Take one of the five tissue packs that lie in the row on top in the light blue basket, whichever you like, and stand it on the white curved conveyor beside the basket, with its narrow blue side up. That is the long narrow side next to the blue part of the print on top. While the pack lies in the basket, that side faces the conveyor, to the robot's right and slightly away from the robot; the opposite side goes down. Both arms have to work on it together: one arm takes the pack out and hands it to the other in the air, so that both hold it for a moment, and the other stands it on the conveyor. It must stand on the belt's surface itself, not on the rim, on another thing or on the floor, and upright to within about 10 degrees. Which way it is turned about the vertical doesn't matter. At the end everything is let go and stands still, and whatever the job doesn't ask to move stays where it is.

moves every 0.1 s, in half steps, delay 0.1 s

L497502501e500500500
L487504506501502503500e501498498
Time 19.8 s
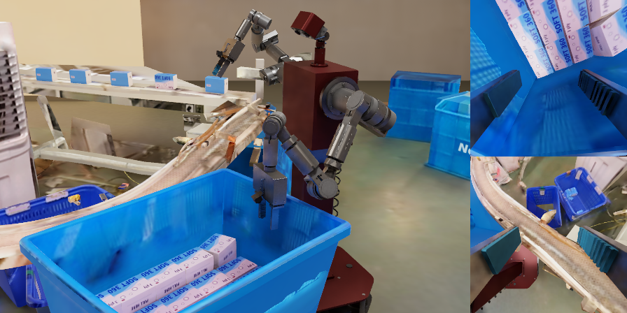C520 R478604813449583477468506595074e528579879 L528679603499600499461501592075e571649602

L477510515505504504500e502498494
L469518525509506505500e503496491
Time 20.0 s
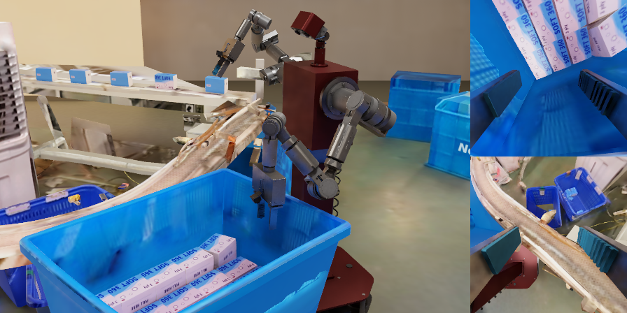C520 R478604813449583477468506595074e528579879 L526680604497600500463499593075e571649602

L461522535511508506500e506496489
L457528542514508507500e507494488
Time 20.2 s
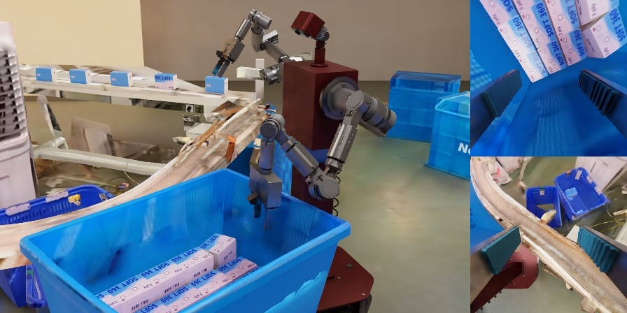C520 R478604813449583477468506595074e528579879 L522682607495600504465495594075e572649601

L455532552517506506500e508494484
L459536559519504507500e509492482
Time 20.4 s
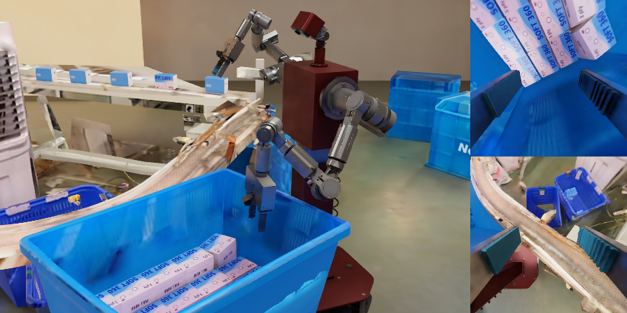C520 R478604813449583477468506595074e528579879 L518685612493599510468488594075e573649599

L461538564523504506500e511494481
L463540570526500505500e511492483
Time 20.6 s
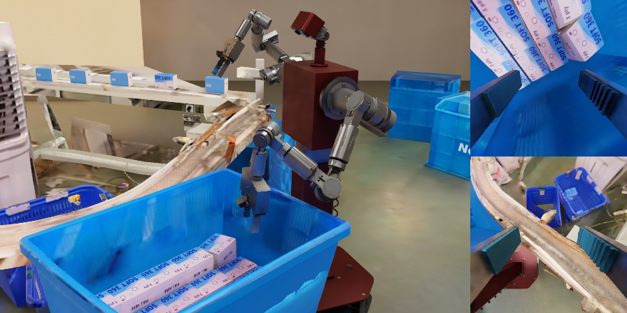C520 R478604813449583477468506595074e528579879 L513689619490598518470480593075e574648597

L465538570528496504500e511490481
L470538570531492503500e511490481
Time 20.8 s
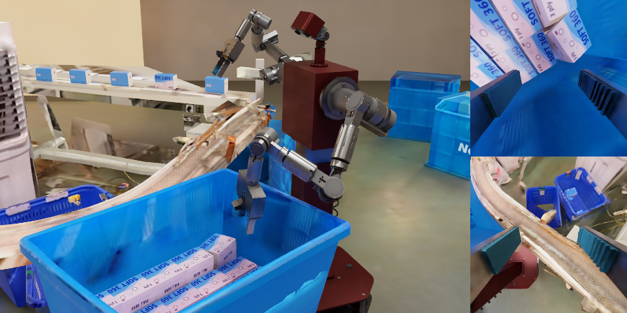C520 R478604813449583477468506595074e528579879 L510693627488595528470470590075e575647595

L471536566529488502500e513490481
L474536559530484500500e513490481
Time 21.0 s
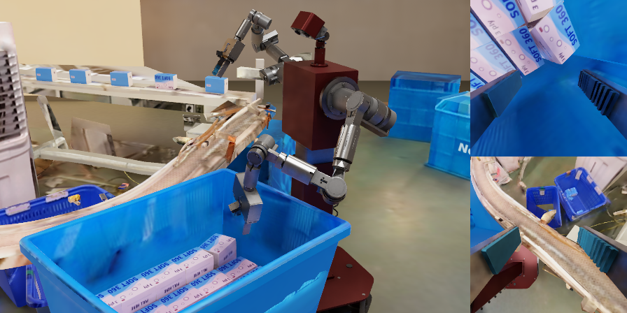C520 R478604813449583477468506595074e528579879 L506697635486591539467459585075e577646593

L474536548530480500500e513490481
L474534535526476499500e513490481
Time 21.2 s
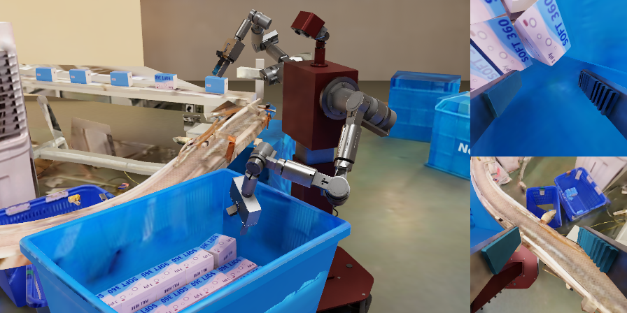C520 R478604813449583477468506595074e528579879 L504701642483586548462449577075e578645591

L474532524524474498500e513490483
L474532512522472499500e512490485
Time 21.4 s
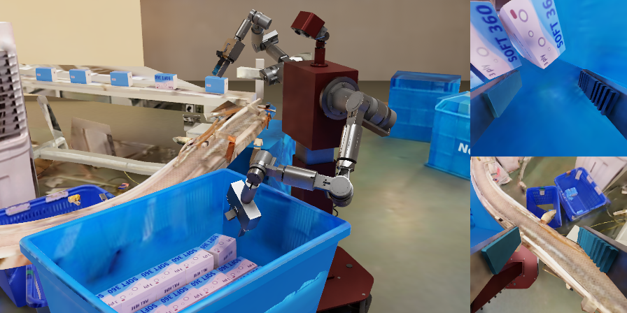C520 R478604813449583477468506595074e528579879 L501704646479581555455442568075e580644589

L474532501518472498500e512490485
L476530491513472499500e509490488
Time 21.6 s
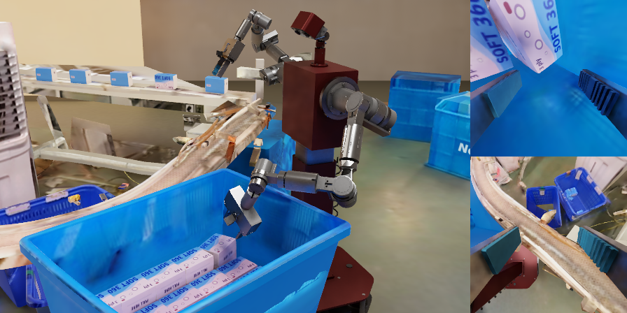C520 R478604813449583477468506595074e528579879 L498708647473576559448437558075e581643588

L478526485511474498500e509492488
L480524480509478499500e507494492
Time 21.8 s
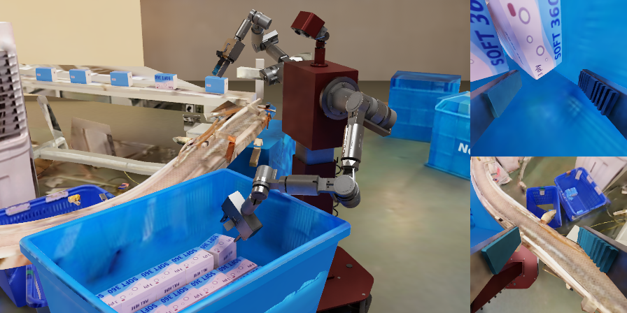C520 R478604813449583477468506595074e528579879 L496711646468573560442435549075e582642587

L484520479506480500500e507494494
L487516482504486500500e505496493
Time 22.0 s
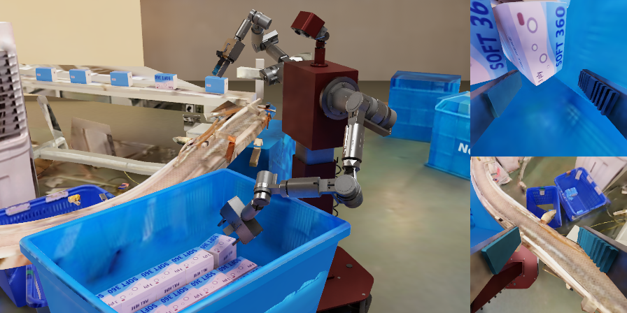C520 R478604813449583477468506595074e528579879 L494713644463571560438433541075e583642586

L492510488500492500500e501498498
L496504494e501498498
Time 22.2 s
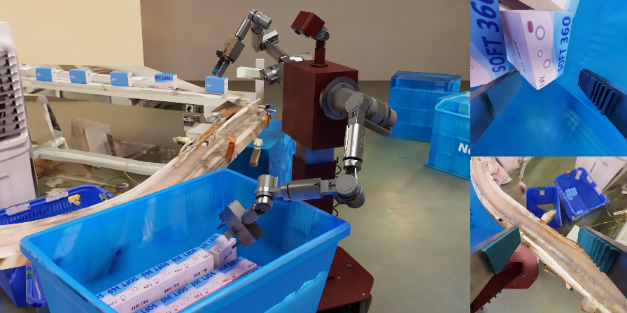C520 R478604813449583477468506595074e528579879 L494715643461571559435433537075e584641585

L497500497
L497500497
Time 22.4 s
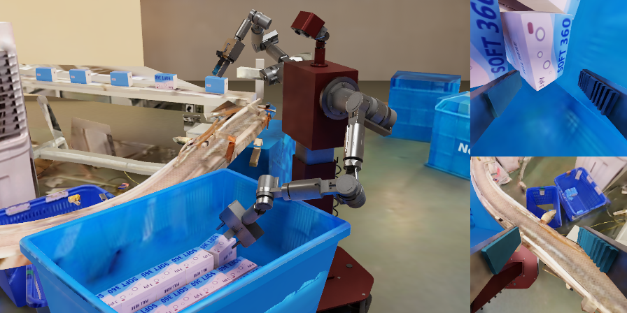C520 R478604813449583477468506595074e528579879 L493715643461571559435433536075e584641585

L497500497
L497500497
hold
L501514496501502503500
L507526494
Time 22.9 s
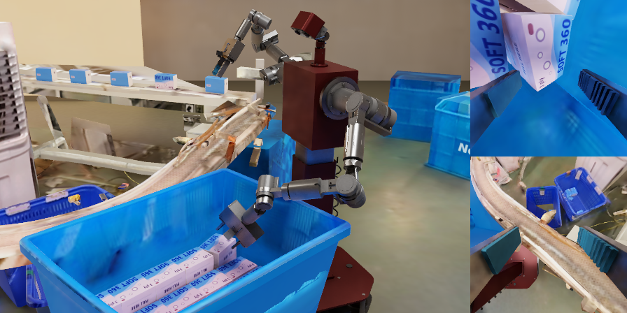C520 R478604813449583477468506595074e528579879 L493715642460571558436433537075e584641585

L499538502506500507500
L488544508507500511500e505548538
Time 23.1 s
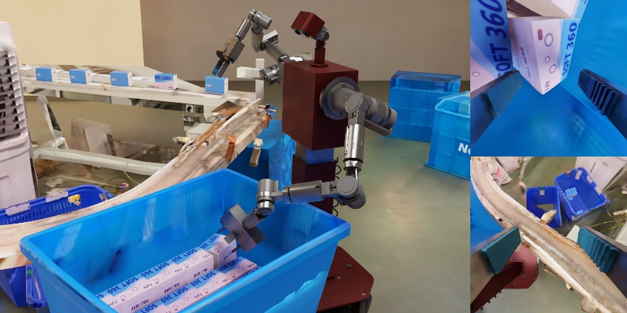C520 R478604813449583477468506595074e528579879 L494719641459570559437432537075e585644587

L488544510509498510500
L490540509508500512500
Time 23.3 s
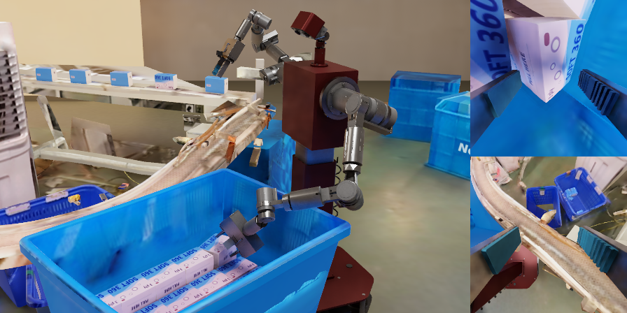C520 R478604813449583477468506595074e528579879 L492723642456566561440428535075e585649590

L496532505507500509500
L499528502506498507500
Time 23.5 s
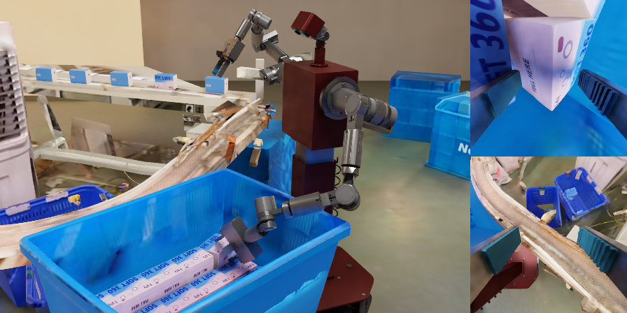C520 R478604813449583477468506595074e528579879 L491727643454563563444425534075e585653594

L502516501
L504504500
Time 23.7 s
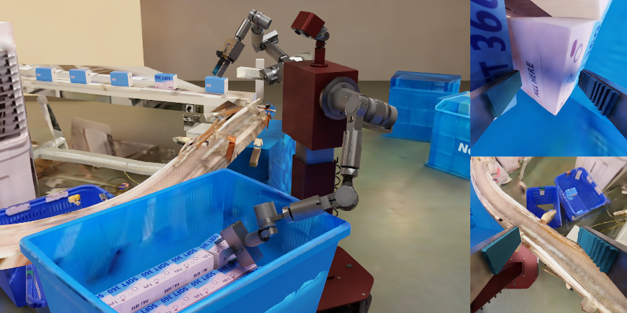C520 R478604813449583477468506595074e528579879 L491729643452560564445422532075e585655596

L506500496
L506500496
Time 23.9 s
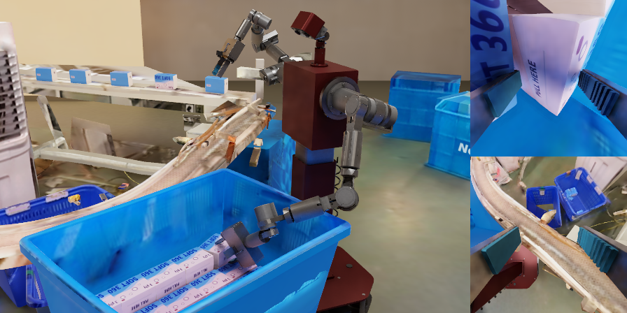C520 R478604813449583477468506595074e528579879 L491730643451560564445422531075e586655597

L503490499498500495500
L500478500495500492500
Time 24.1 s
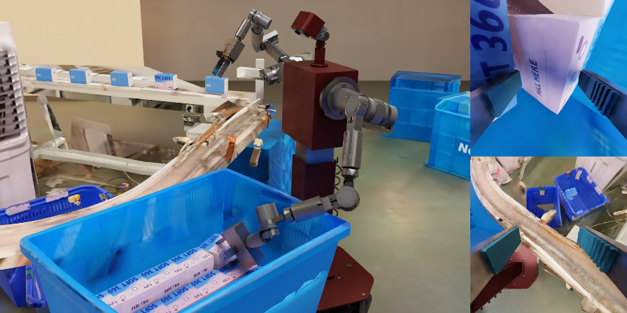C520 R478604813449583477468506595074e528579879 L492729643452560564444423531075e586654596

L496480500491502490500
L493486502492502488500
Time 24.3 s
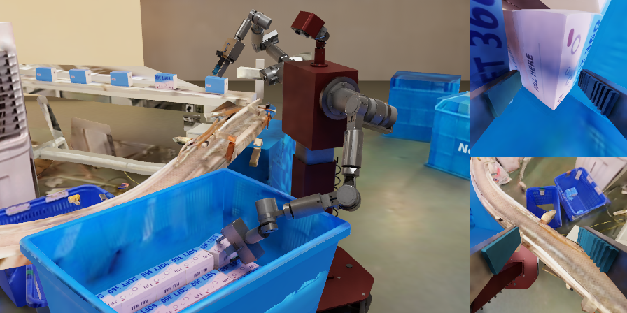C520 R478604813449583477468506595074e528579879 L492727643455564563441426533075e585652594

L490492505496502494500
L490496505
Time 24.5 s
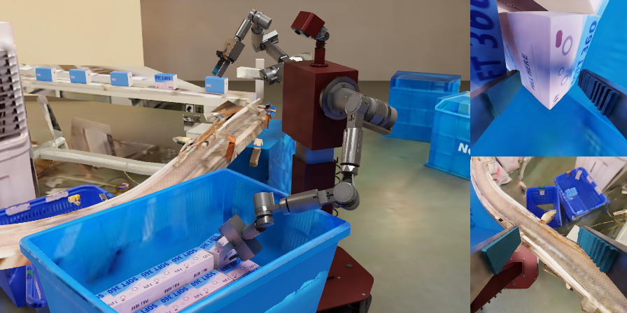C520 R478604813449583477468506595074e528579879 L491726643457567561439429535075e583650593

L495498502
hold
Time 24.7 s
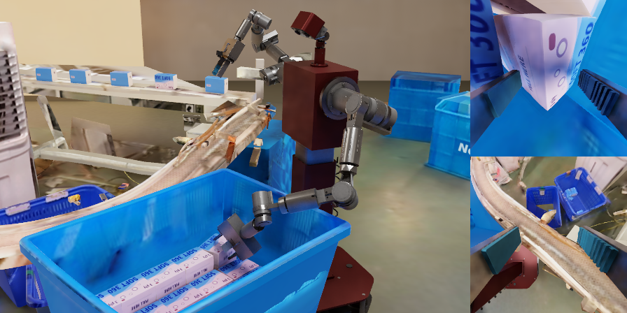C520 R478604813449583477468506595074e528579879 L490726644457567561439429535075e582650593

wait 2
L498512506
L495524509
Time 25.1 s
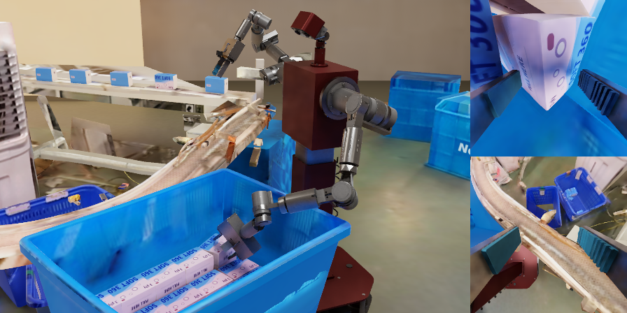C520 R478604813449583477468506595074e528579879 L490726644458567561439429535075e582650593

L495534507
L499540504
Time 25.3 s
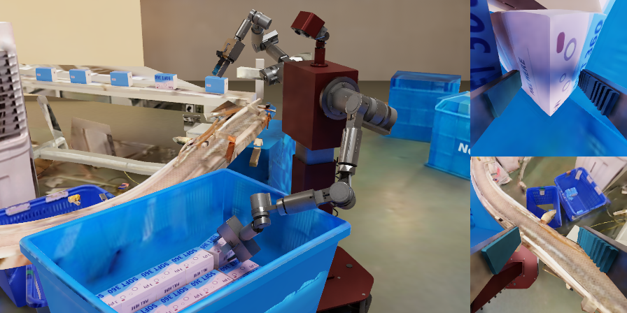C520 R478604813449583477468506595074e528579879 L490729644458567561439429536075e581651595

L501526503503502503500
L499510502507500509500
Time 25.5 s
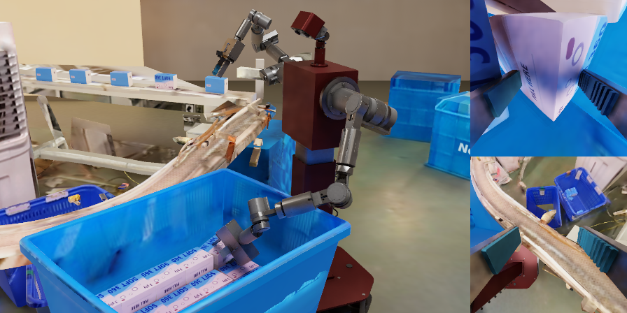C520 R478604813449583477468506595074e528579879 L489732645456566561441428536075e580653598

L499506502508498512500
L502506501508500512500
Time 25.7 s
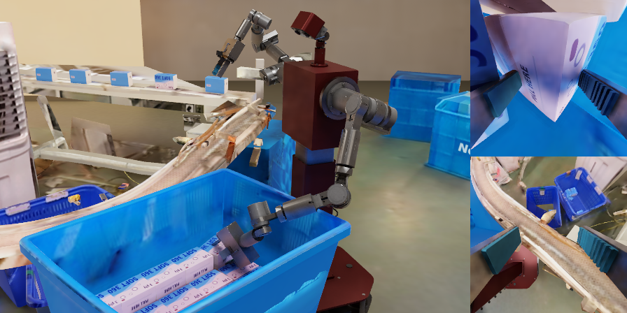C520 R478604813449583477468506595074e528579879 L488732645454562563444424534075e580654600

L500506500508500512500
L500506500510498512500
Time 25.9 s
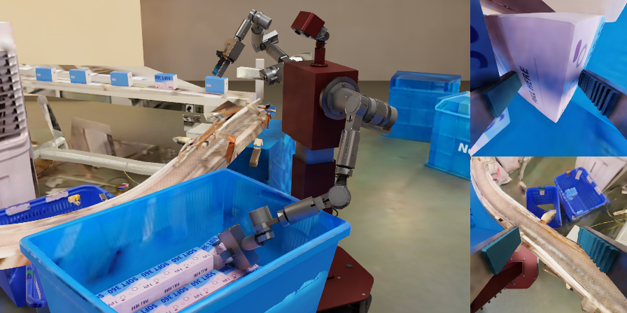C520 R478604813449583477468506595074e528579879 L488733645451558565448421532075e581656602

L500506500510498512500
L500506500508498512500
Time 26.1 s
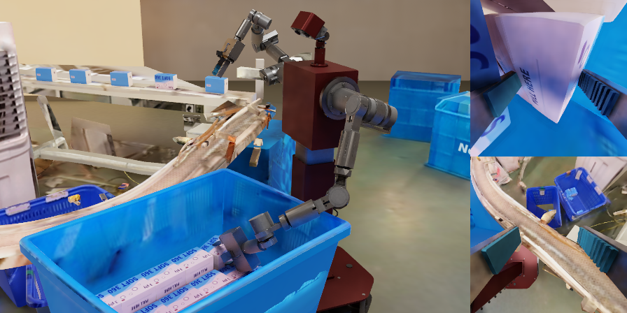C520 R478604813449583477468506595074e528579879 L488733645448553567452417528075e581658604

L500504500504500506500
hold
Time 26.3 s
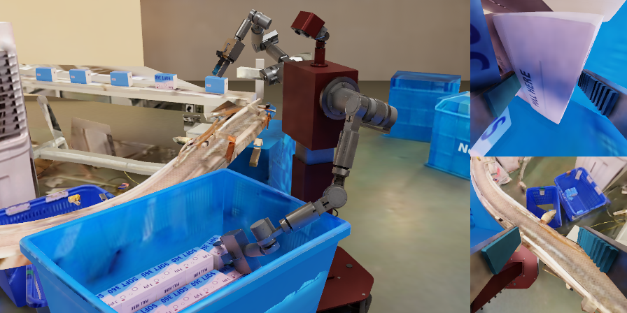C520 R478604813449583477468506595074e528579879 L488733645446549568456414526074e580659606

hold
hold
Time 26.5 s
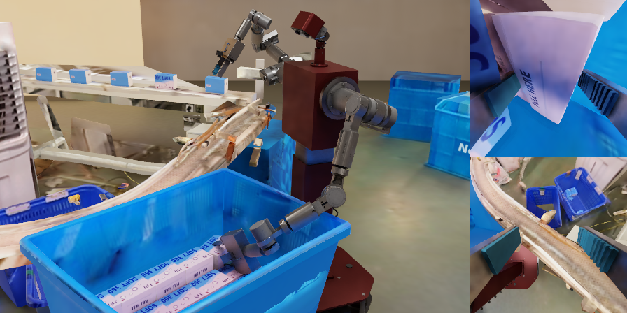C520 R478604813449583477468506595074e528579879 L488733645446548569456414526074e579658606

L503504499
L502502501
L502502501
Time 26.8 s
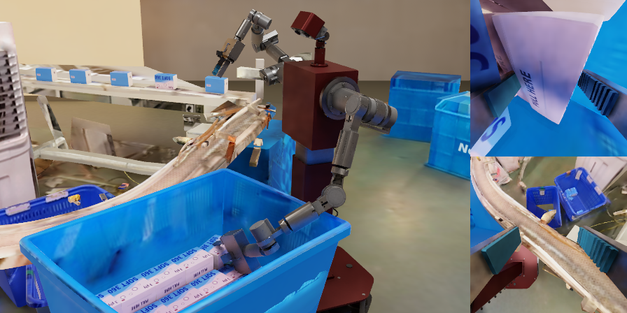C520 R478604813449583477468506595074e528579879 L488733646446548569456414526074e579658607

L503504499
L503504499
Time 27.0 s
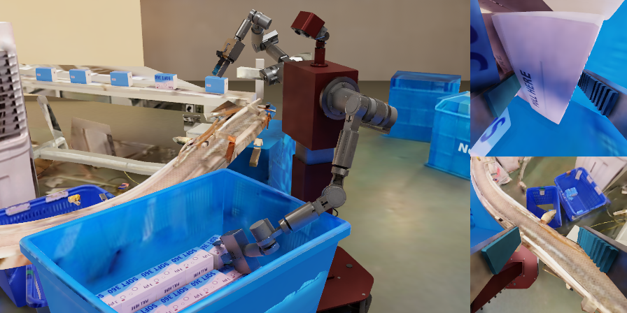C520 R478604813449583477468506595074e528579879 L488733646446549569456414526074e579659606

L503504499
L503502499500500500460
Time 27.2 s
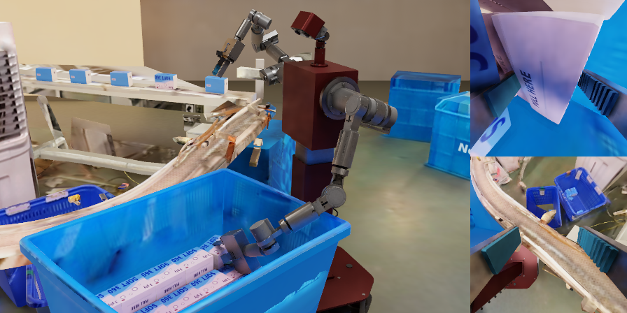C520 R478604813449583477468506595074e528579879 L488733646446549569456414526074e579659607

L503498499500500500460
L504492500500498500460
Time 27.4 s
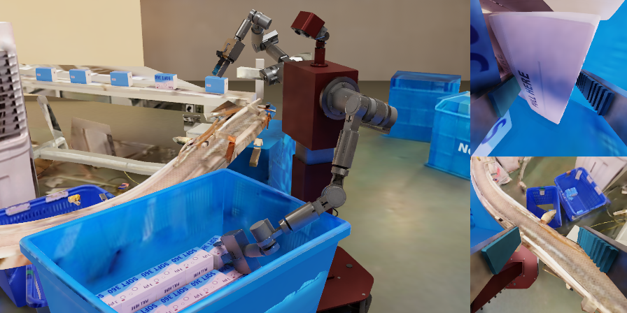C520 R478604813449583477468506595074e528579879 L488733646446548569456414526069e580659606

L505486498500498500460
L508480496498500499460
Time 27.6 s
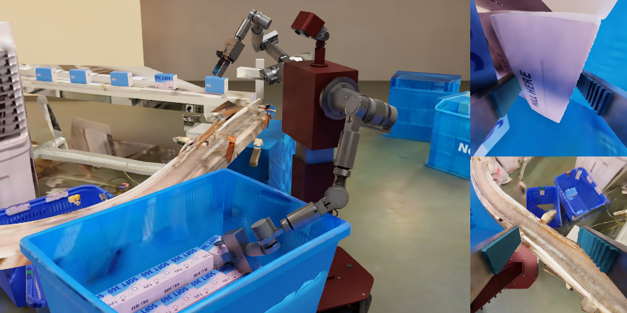C520 R478604813449583477468506595074e528579879 L489732646445548568456414526067e582659605

L508474495498500499460
R501502485494506493500 L508468496500502500460
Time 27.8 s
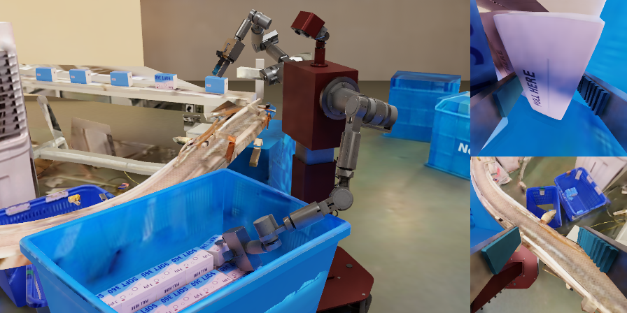C520 R478604813449583477468506595074e527579879 L489729645446549568455414526063e585659603

R500502472488512487500e505476493 L505462498502502501460
R501506441476522474500e497458484 L505442498503504503460
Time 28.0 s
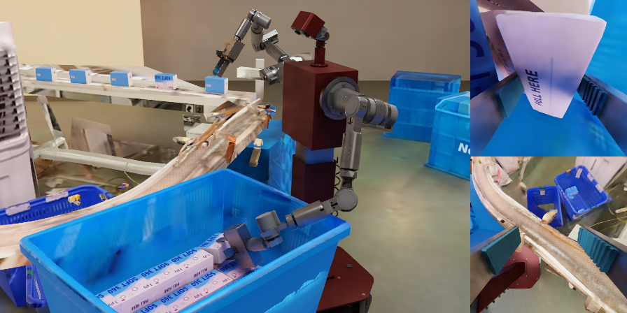C520 R478604811451584476472510595074e527577878 L490726645446549568455415527061e587658600

R502506415463532463500 L506426496502504505460
R504512397459542450500 L506404496504504506490
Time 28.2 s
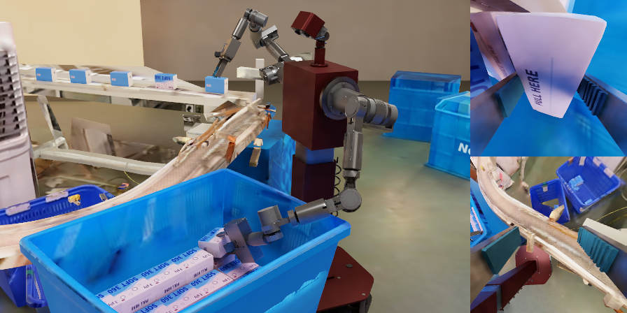C520 R478604804457586471483524596074e527573876 L491719644447548570457414526061e590657597

R505512384455548443500 L508388495506506507490
R502512381458550440500 L508374495509508510490
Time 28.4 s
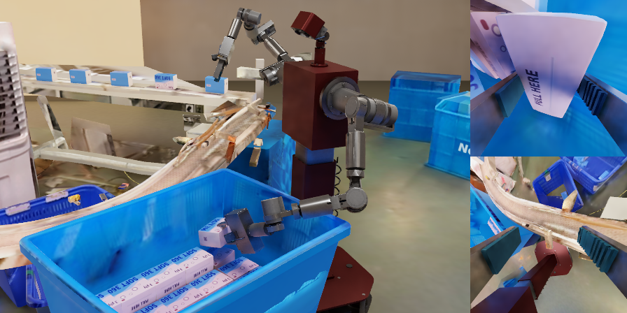C520 R478605792469587462506542591074e523568873 L492708644447545572459412525061e593654592

R501512383462552437500 L508368495508510512490
R499512387466554436500 L508368495508510512490
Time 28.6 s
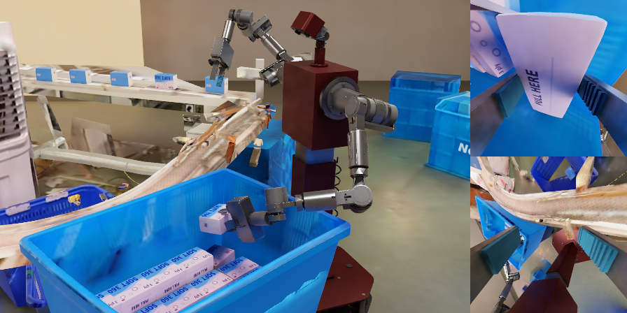C520 R478607779481586453534551579074e519564868 L492695644448541575463410523061e595650588

R498512390469554433500 L508368495508510512490
R497512394473552430500 L504376501510510512490
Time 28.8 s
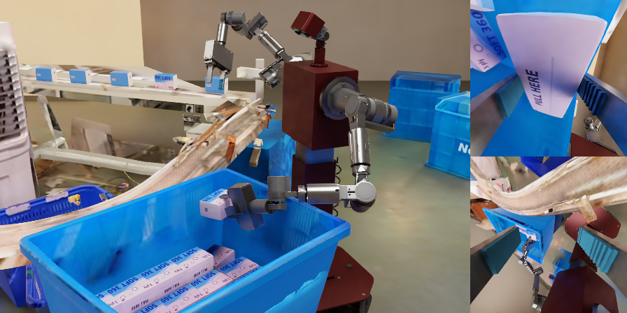C520 R478608767492583445562548562074e514561863 L493681643449536578468408522061e596646584

R493512397477552430500 L497380507510510512490
R489514398482552429500 L486394527512510513490
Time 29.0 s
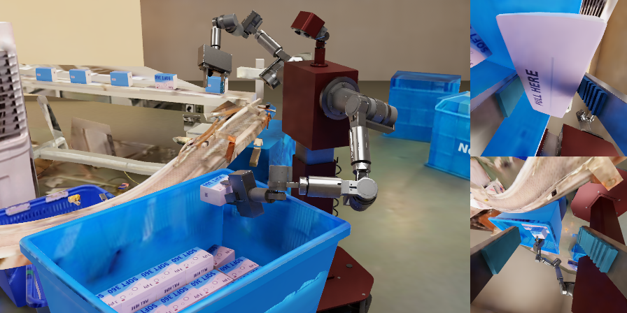C520 R478609756501578437584534543074e509559858 L494668644450531581473406519061e595643582

R486516401482552427500 L476404540512510513490
R484520406485550426500 L466420562514512514490
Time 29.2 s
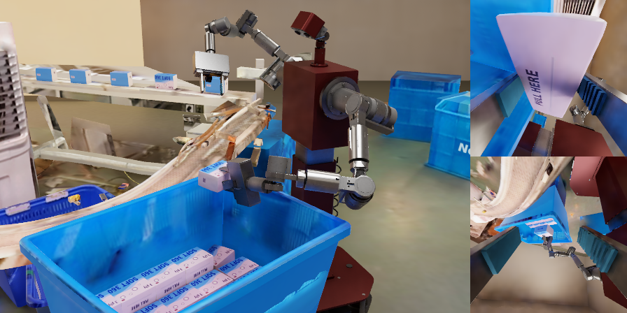C520 R476610745508572431597511523074e503559852 L492657647452525584478404516061e592641582

R480522409487550425500 L454432577515514516490
R478526411490550424500 L444446592515514518490
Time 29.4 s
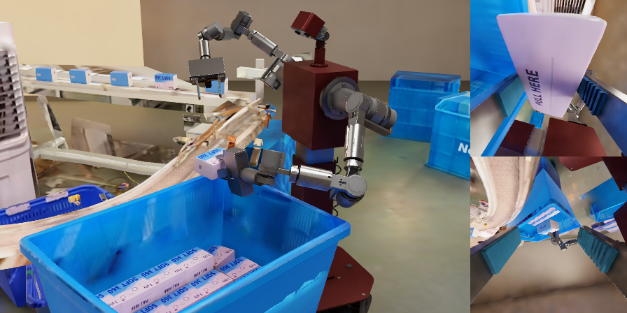C520 R474612735514564425599484504074e498560846 L488649654455518587484402511060e586642585

R475530414490548424500 L438452603515516518490
R471536419493548423500 L444458599513514516490
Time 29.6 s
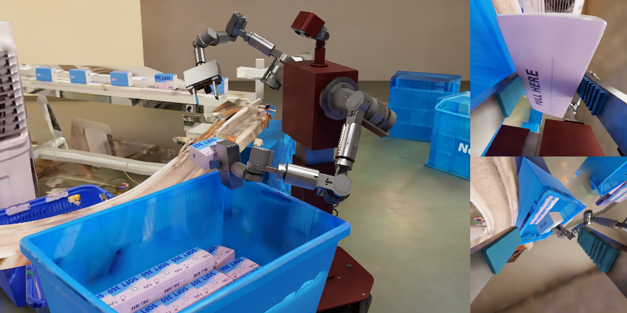C520 R472614725517557419589456487074e493562840 L482644664459510591491401507060e577643592

R469538422495546421500 L449460590514512514490
R472536432494540431500 L459470570511510511490
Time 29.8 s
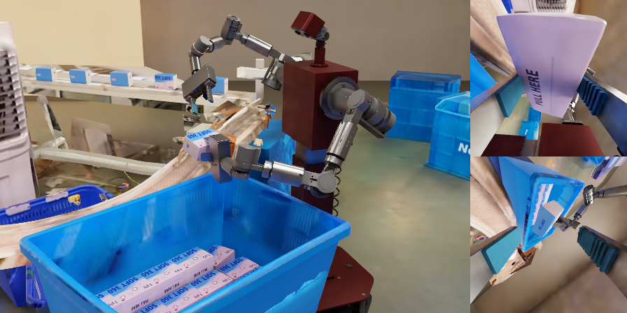C520 R468618716517549415568432474074e489565835 L476640674463504593496400502060e568644599

R474536443494536440500 L468474558509510510490
R482526461499524457500 L477482538506506507490
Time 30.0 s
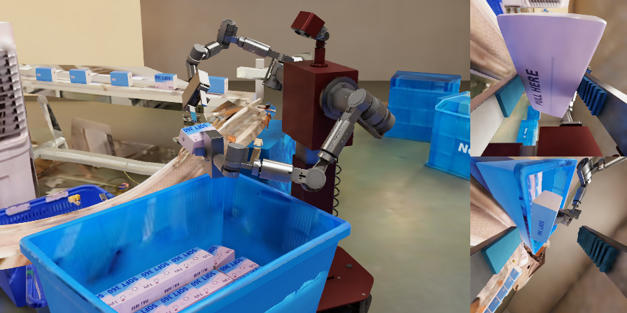C520 R465621710516543411545417468074e485569830 L472637680466499594500400499060e561643606

R490516475499514474500 L486486525505504504490
R496506488498506489500 L494492511
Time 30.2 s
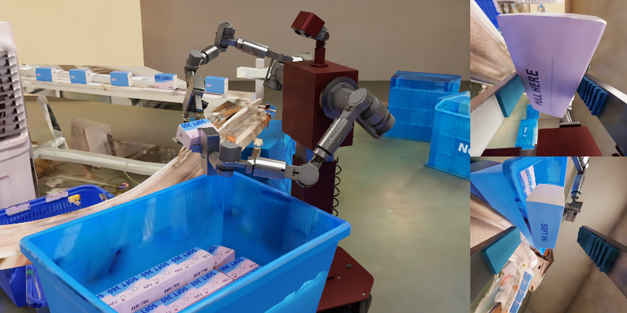C520 R463624706514541410530411465074e483571827 L469636684468496595502400497060e557641609

L499496504
hold
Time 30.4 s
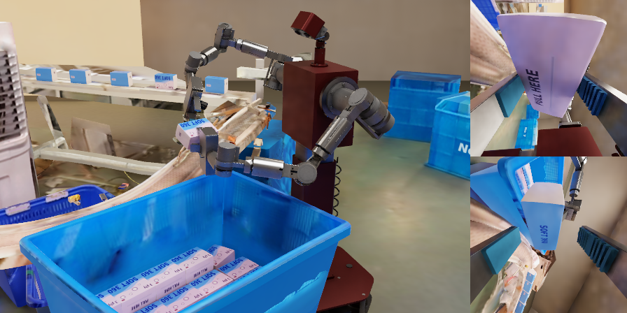C520 R463625705514540409527410465074e483572827 L469635685468495595503400496060e556641610

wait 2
R498504493
R499508485499500497500
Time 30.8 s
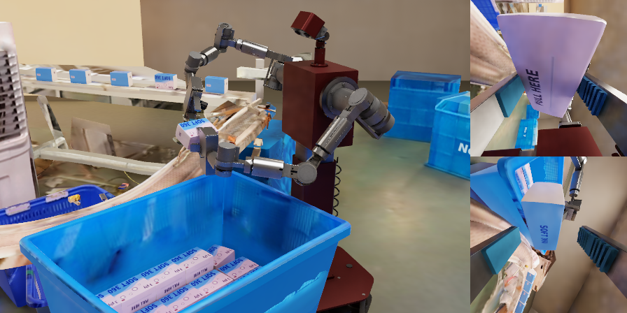C520 R462625705514540409527410465074e483572826 L469635685468495595503400496060e556641610

R502516471493500495500
R503522458491500495500
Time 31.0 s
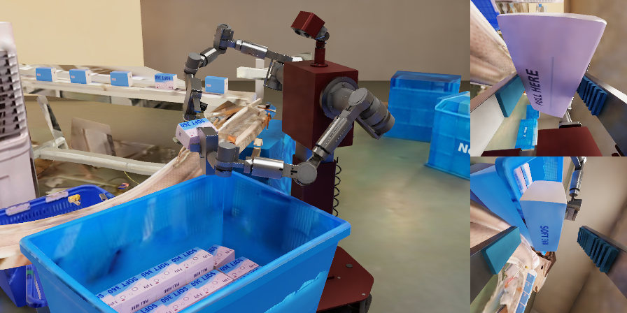C520 R463626703515538409526410466074e482574825 L469635685468495595503400496060e556641610

R504524455492500493500
R505524453492500493500
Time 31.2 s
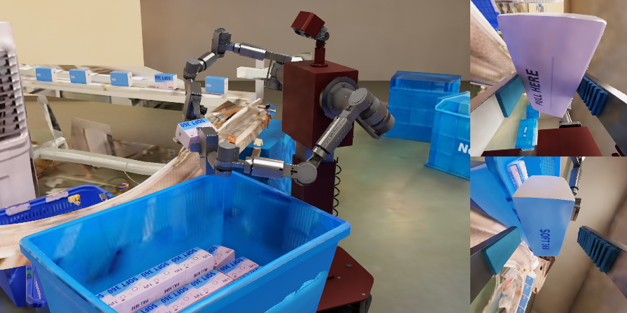C520 R463628698515535408524408469074e480578822 L469635685468495595503400496060e556641610

R502518465494500493500
R504512478
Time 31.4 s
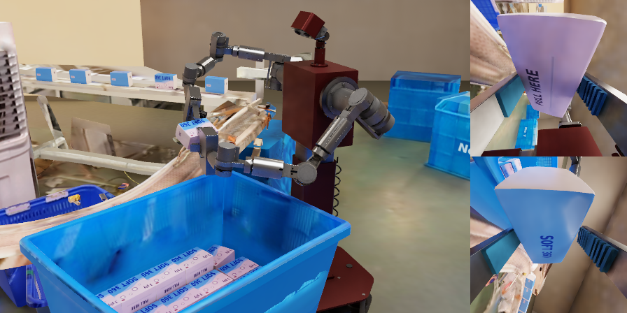C520 R463631694516532407521407471074e478582819 L469635685468495595503400496060e556641610

R502506490498500499460
R501500498498500499460
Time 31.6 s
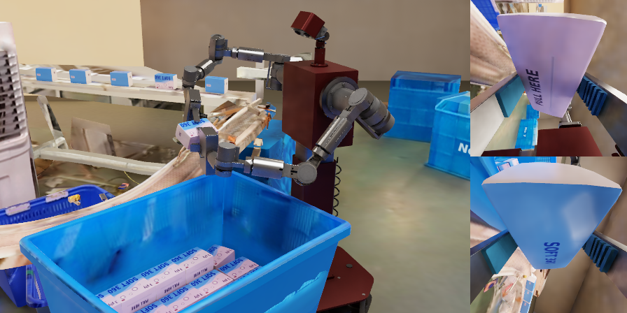C520 R463632692517531406520406472064e477584817 L469635685468495595503400496060e556641610

R499502502500500500460
R500500500500500500460
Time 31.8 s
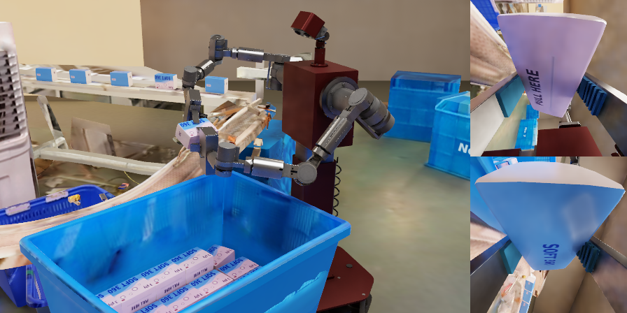C520 R463632692517531406521406473053e477584817 L469635685468495595503400496060e556641610

R500500500500500500460
hold
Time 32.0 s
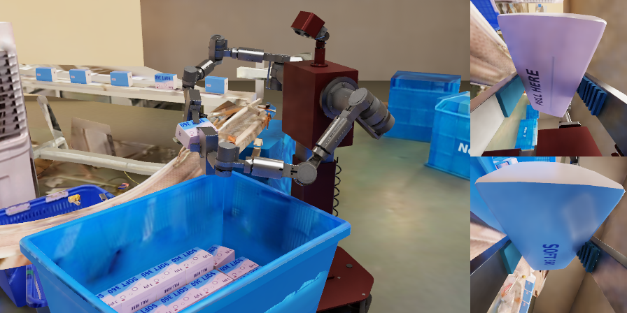C520 R463632692517531406520406473053e477584817 L469635685468495595503400496060e556641610

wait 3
L500500500498500499516
L500500500500500500516
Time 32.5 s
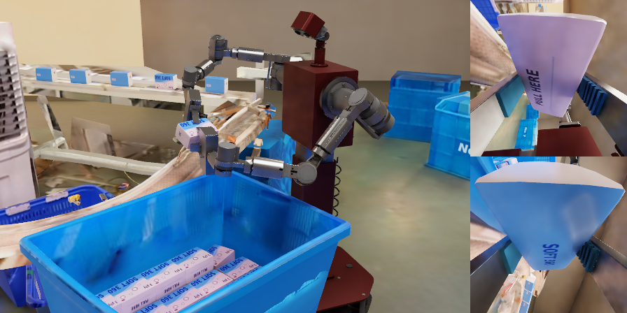C520 R463632692517531406521406473053e477584817 L469635685468495595503400496063e556641610

L500500500500500500509
hold
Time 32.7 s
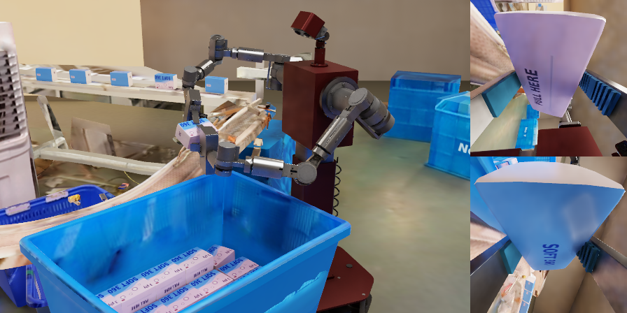C520 R463632692517531406521406473053e477584817 L469635685469495595503400496076e556641610

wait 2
R493498508 L503500493
R487496517503498503490 L506502483
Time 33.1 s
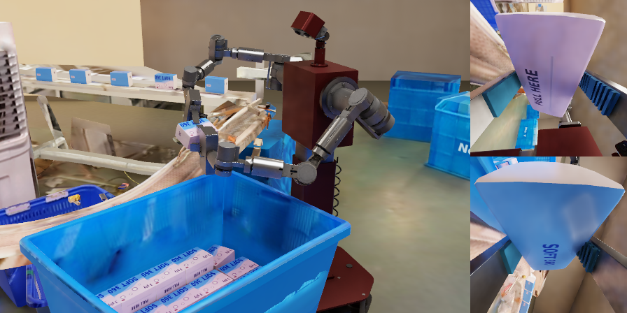C520 R463632692516531406520406473053e477584817 L469635685469495595503400496076e556641610

R476504523512492515490 L513502466
R471510527517488523490 L516502452
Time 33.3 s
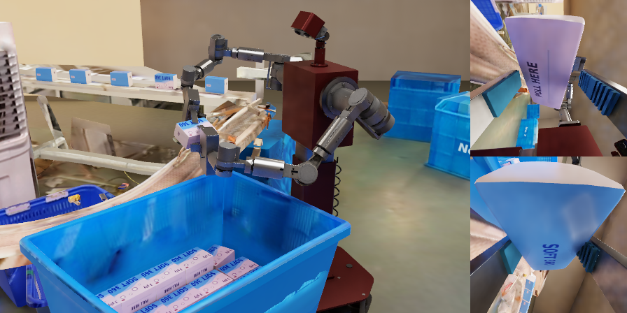C520 R461632694517534407523407471053e478583817 L470635682469495595503400496076e557641609

R469524525525482535490 L516504446
R466536522535476545490 L518504447
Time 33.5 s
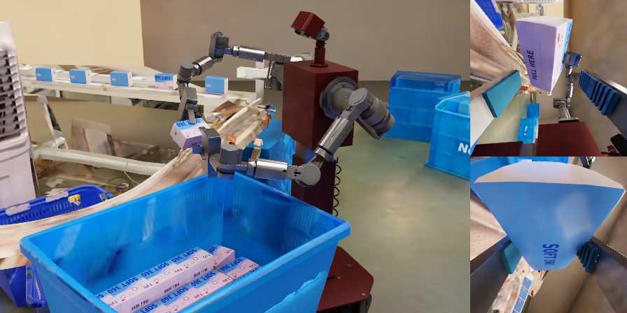C520 R458634697518542411534413465053e478580815 L472635677469495595503400496076e559641606

R468540518537474550490 L513502460
R470540517539472551490 L507500475
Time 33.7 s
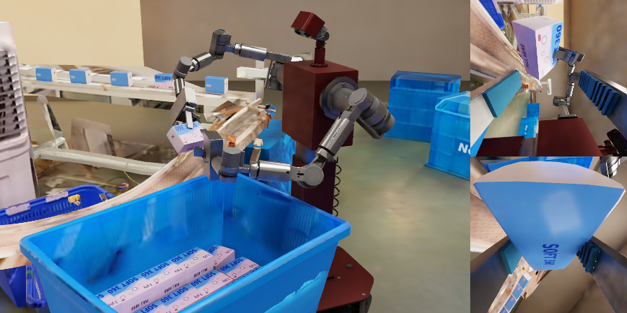C520 R454638699517557419552425458053e480576809 L473635672469495595503400496076e560640604

R470542517539472551490 L502500488
R469542514539472551490
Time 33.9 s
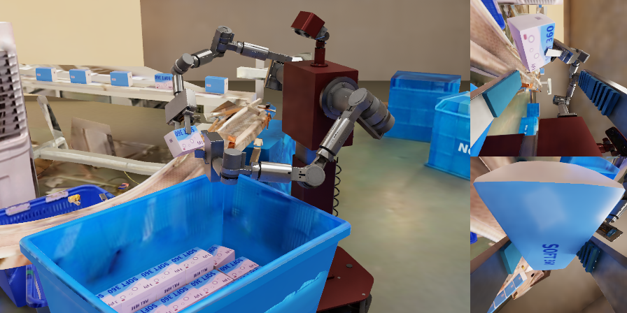C520 R451642701513570430569443455053e482572802 L474636670469495595503400496076e561640603

R468544516539474549490
R469544514538474548490
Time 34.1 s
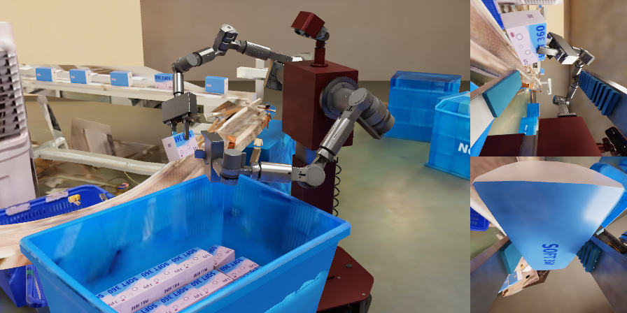C520 R447647703505581442582464456053e484570795 L474636670469495595503400496076e561640603

R474548512530478541490
R479550509524482532490
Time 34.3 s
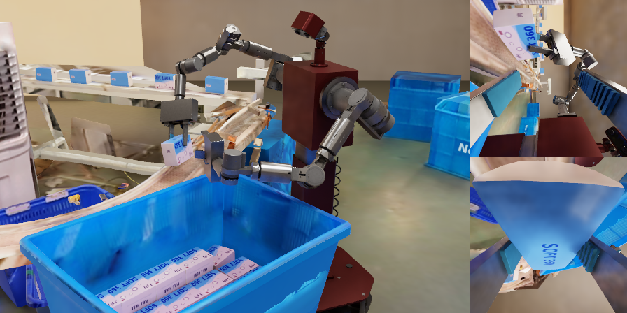C520 R444652705495588453591484461053e487568789 L474636670469495595503400496076e561640603

R486556508516488521490
R495562502507494509490
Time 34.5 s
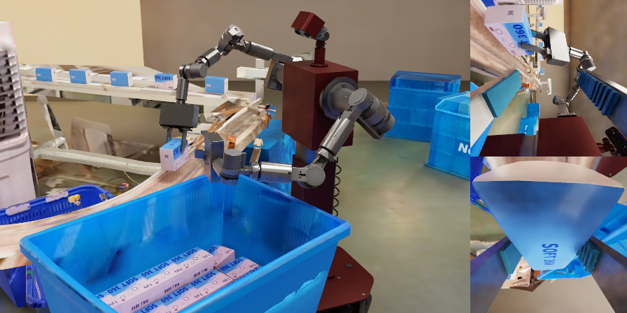C520 R442657706488591460594497466053e488568785 L474636670469495595503400496076e561640603

R499558502
R500548500
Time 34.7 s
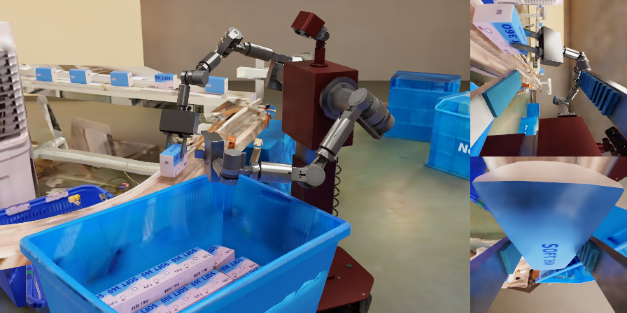C520 R441664706487591461594500467053e487571784 L474636670469495595503400496076e561640603

R500532500
R500522500
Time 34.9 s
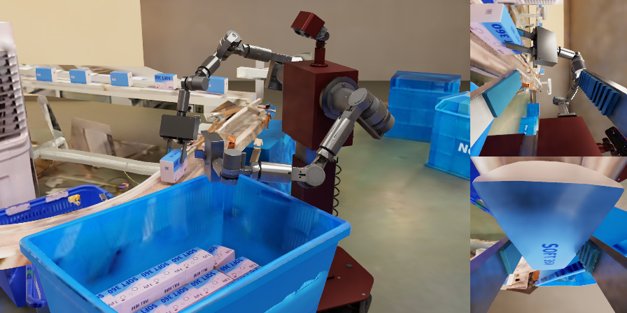C520 R442668706487591461594500467053e487573783 L474636670469495595503400496076e561640603

R500512500
R500506500
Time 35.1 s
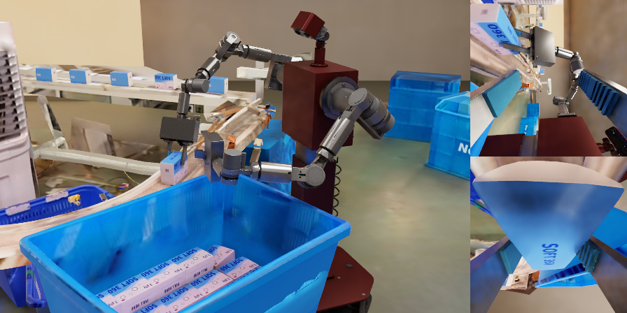C520 R442670706487591461594500467053e486574783 L474636670469495595503400496076e561640603

hold
hold
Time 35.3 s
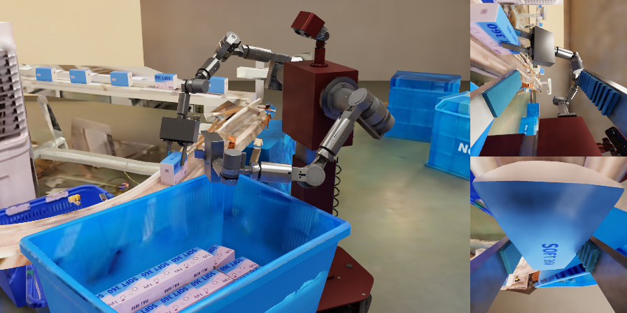C520 R441670706486591461594500467053e486574783 L474636670469495595503400496076e561640603

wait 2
R500502500
R500504500
R500506500
R500506500
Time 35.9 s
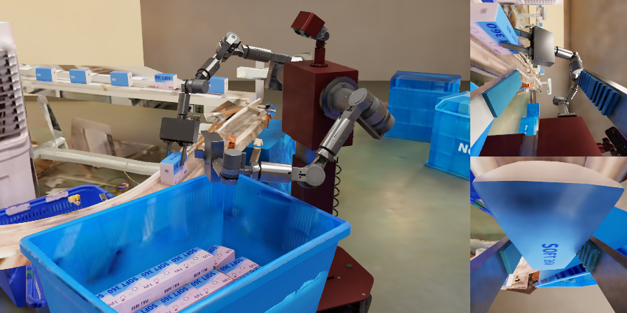C520 R441670706486591461594500467053e486574783 L474636670469495595503400496076e561640603

R500504500
hold
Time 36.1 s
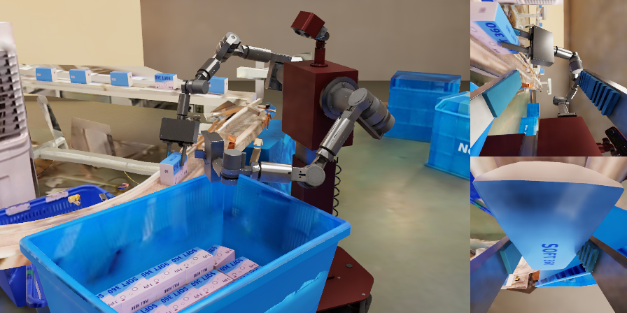C520 R441671705486591461594500467053e486575783 L474636670469495595503400496076e561640603

R500504500
R500500500
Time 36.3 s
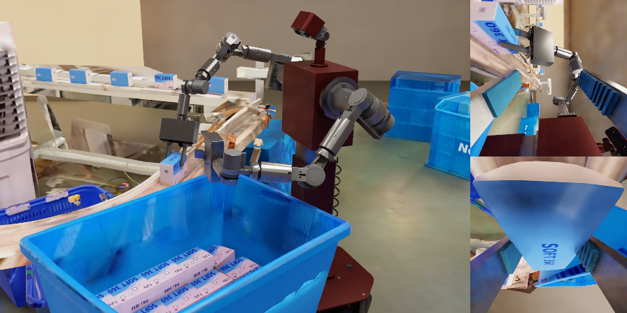C520 R441671705486591461594500467053e486575783 L474636670469495595503400496076e561640603

R500500500
hold
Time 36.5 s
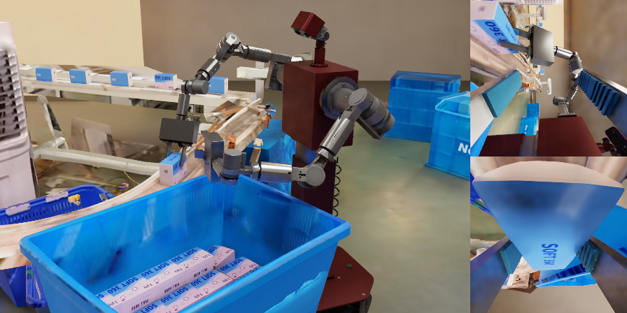C520 R441671705486591460594500466053e486575783 L474636670469495595503400496076e561640603

hold
R500502500500500500520
R500500500500500500520
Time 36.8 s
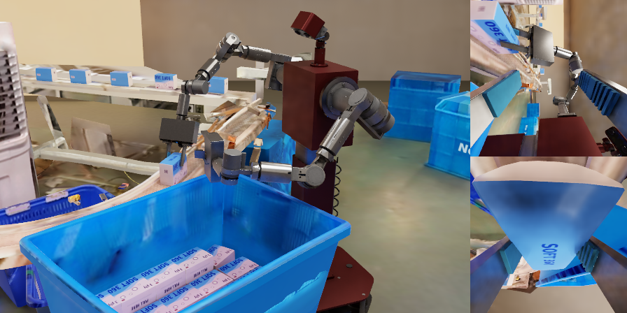C520 R441671705486591460594500466056e486575783 L474636670469495595503400496076e561640603

R500500500500500500513
hold
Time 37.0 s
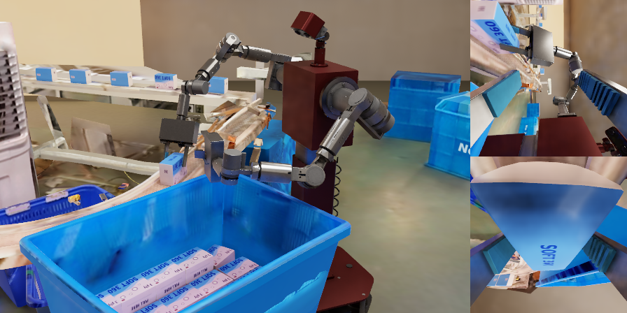C520 R441671705486591461594500466072e486575783 L474636670469495595503400496076e561640603

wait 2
R504480508
R505460515
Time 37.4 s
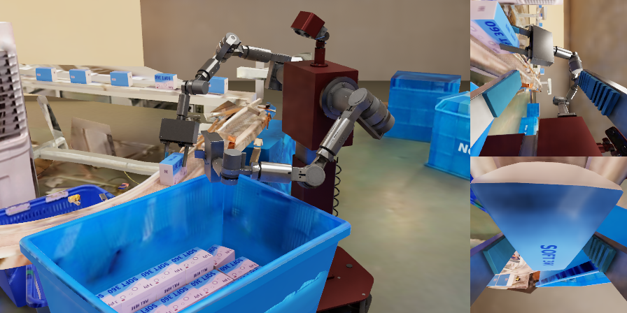C520 R442671706486591461594500467072e486574783 L474636670469495595503400496075e561640603

R506430524
R508410531
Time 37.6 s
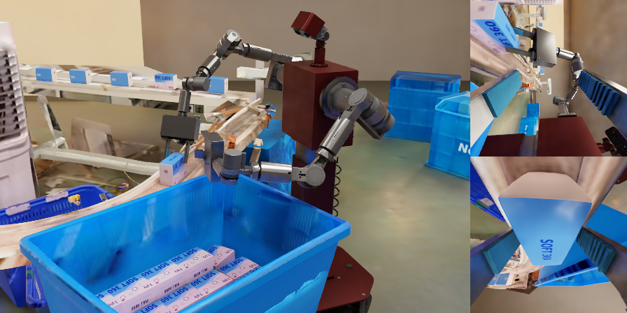C520 R442666708486591461595500468072e487570785 L474636670469495595503400496075e561640603

R508408529
R508416529
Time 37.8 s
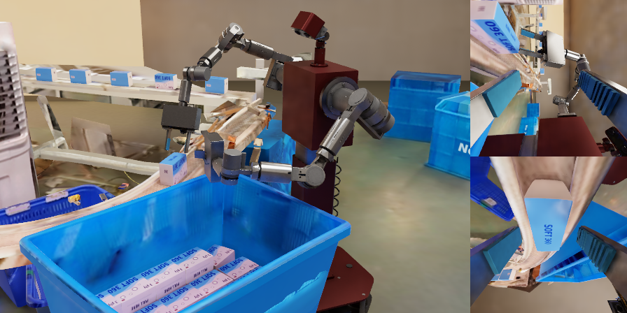C520 R443656711486591461594501467072e489564789 L474636670469495595503400496075e561640603

R506442519
R502466511
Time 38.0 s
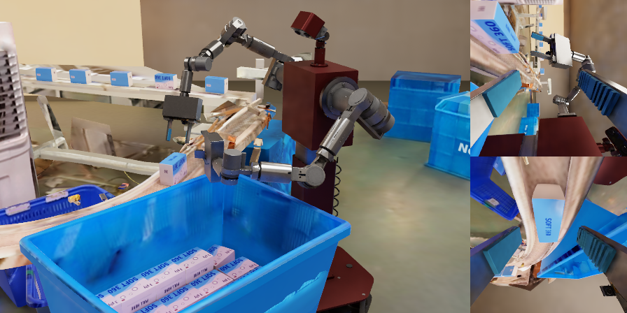C520 R444648714486591461594501467072e491560793 L474636670469495595503400496075e561640603

R500484504
R500494500
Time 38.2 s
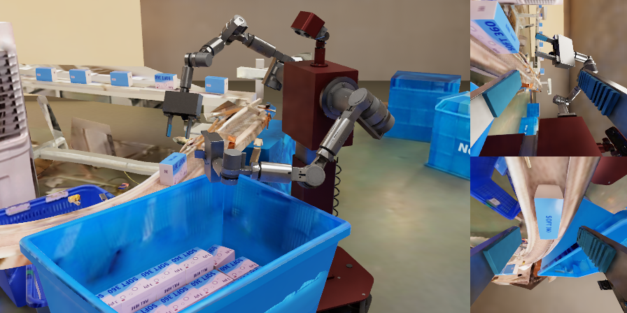C520 R444646715486591461594500467072e491558794 L474636670469495595503400496075e561640603

hold
hold
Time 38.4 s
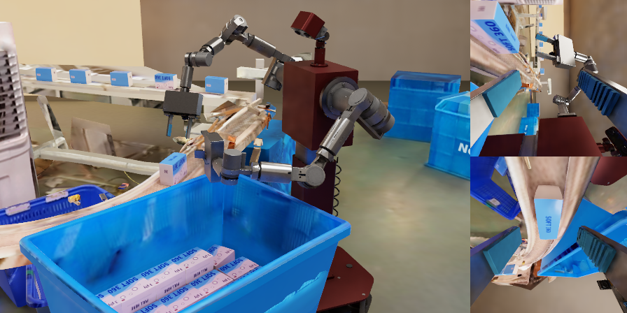C520 R444646715486591461594500467072e491558794 L474636670469495595503400496075e561640603

hold
hold
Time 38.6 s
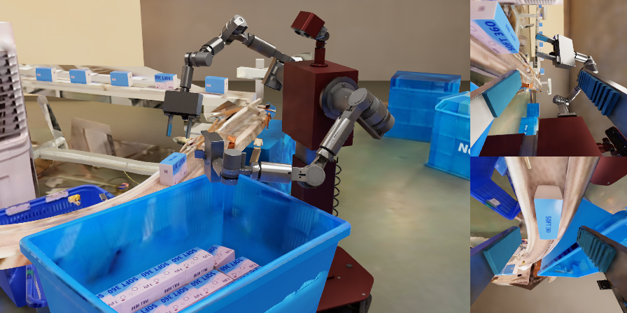C520 R444646715486591461594500467072e491558794 L474636670469495595503400496075e561640603

hold
hold
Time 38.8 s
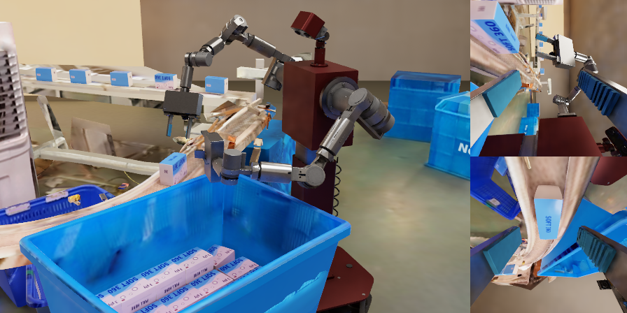C520 R444646715486591461594500467072e491558794 L474636670469495595503400496075e561640603

hold
hold
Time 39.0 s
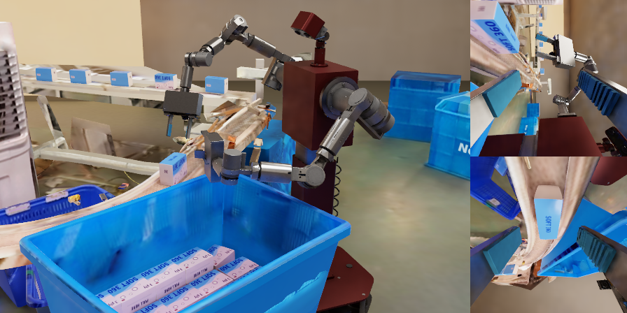C520 R444646715486591461594500467072e491558794 L474636670469495595503400496075e561640603

hold
hold
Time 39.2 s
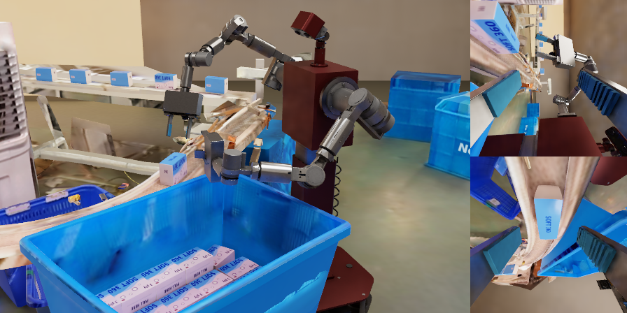C520 R444646715486591461594500467072e491558794 L474636670469495595503400496075e561640603

hold
hold
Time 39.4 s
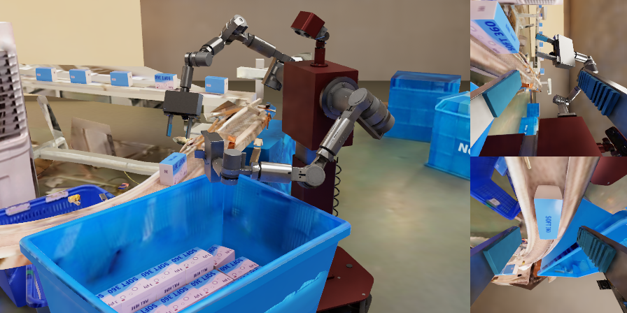C520 R444646715486591461594500467072e491558794 L474636670469495595503400496075e561640603

done
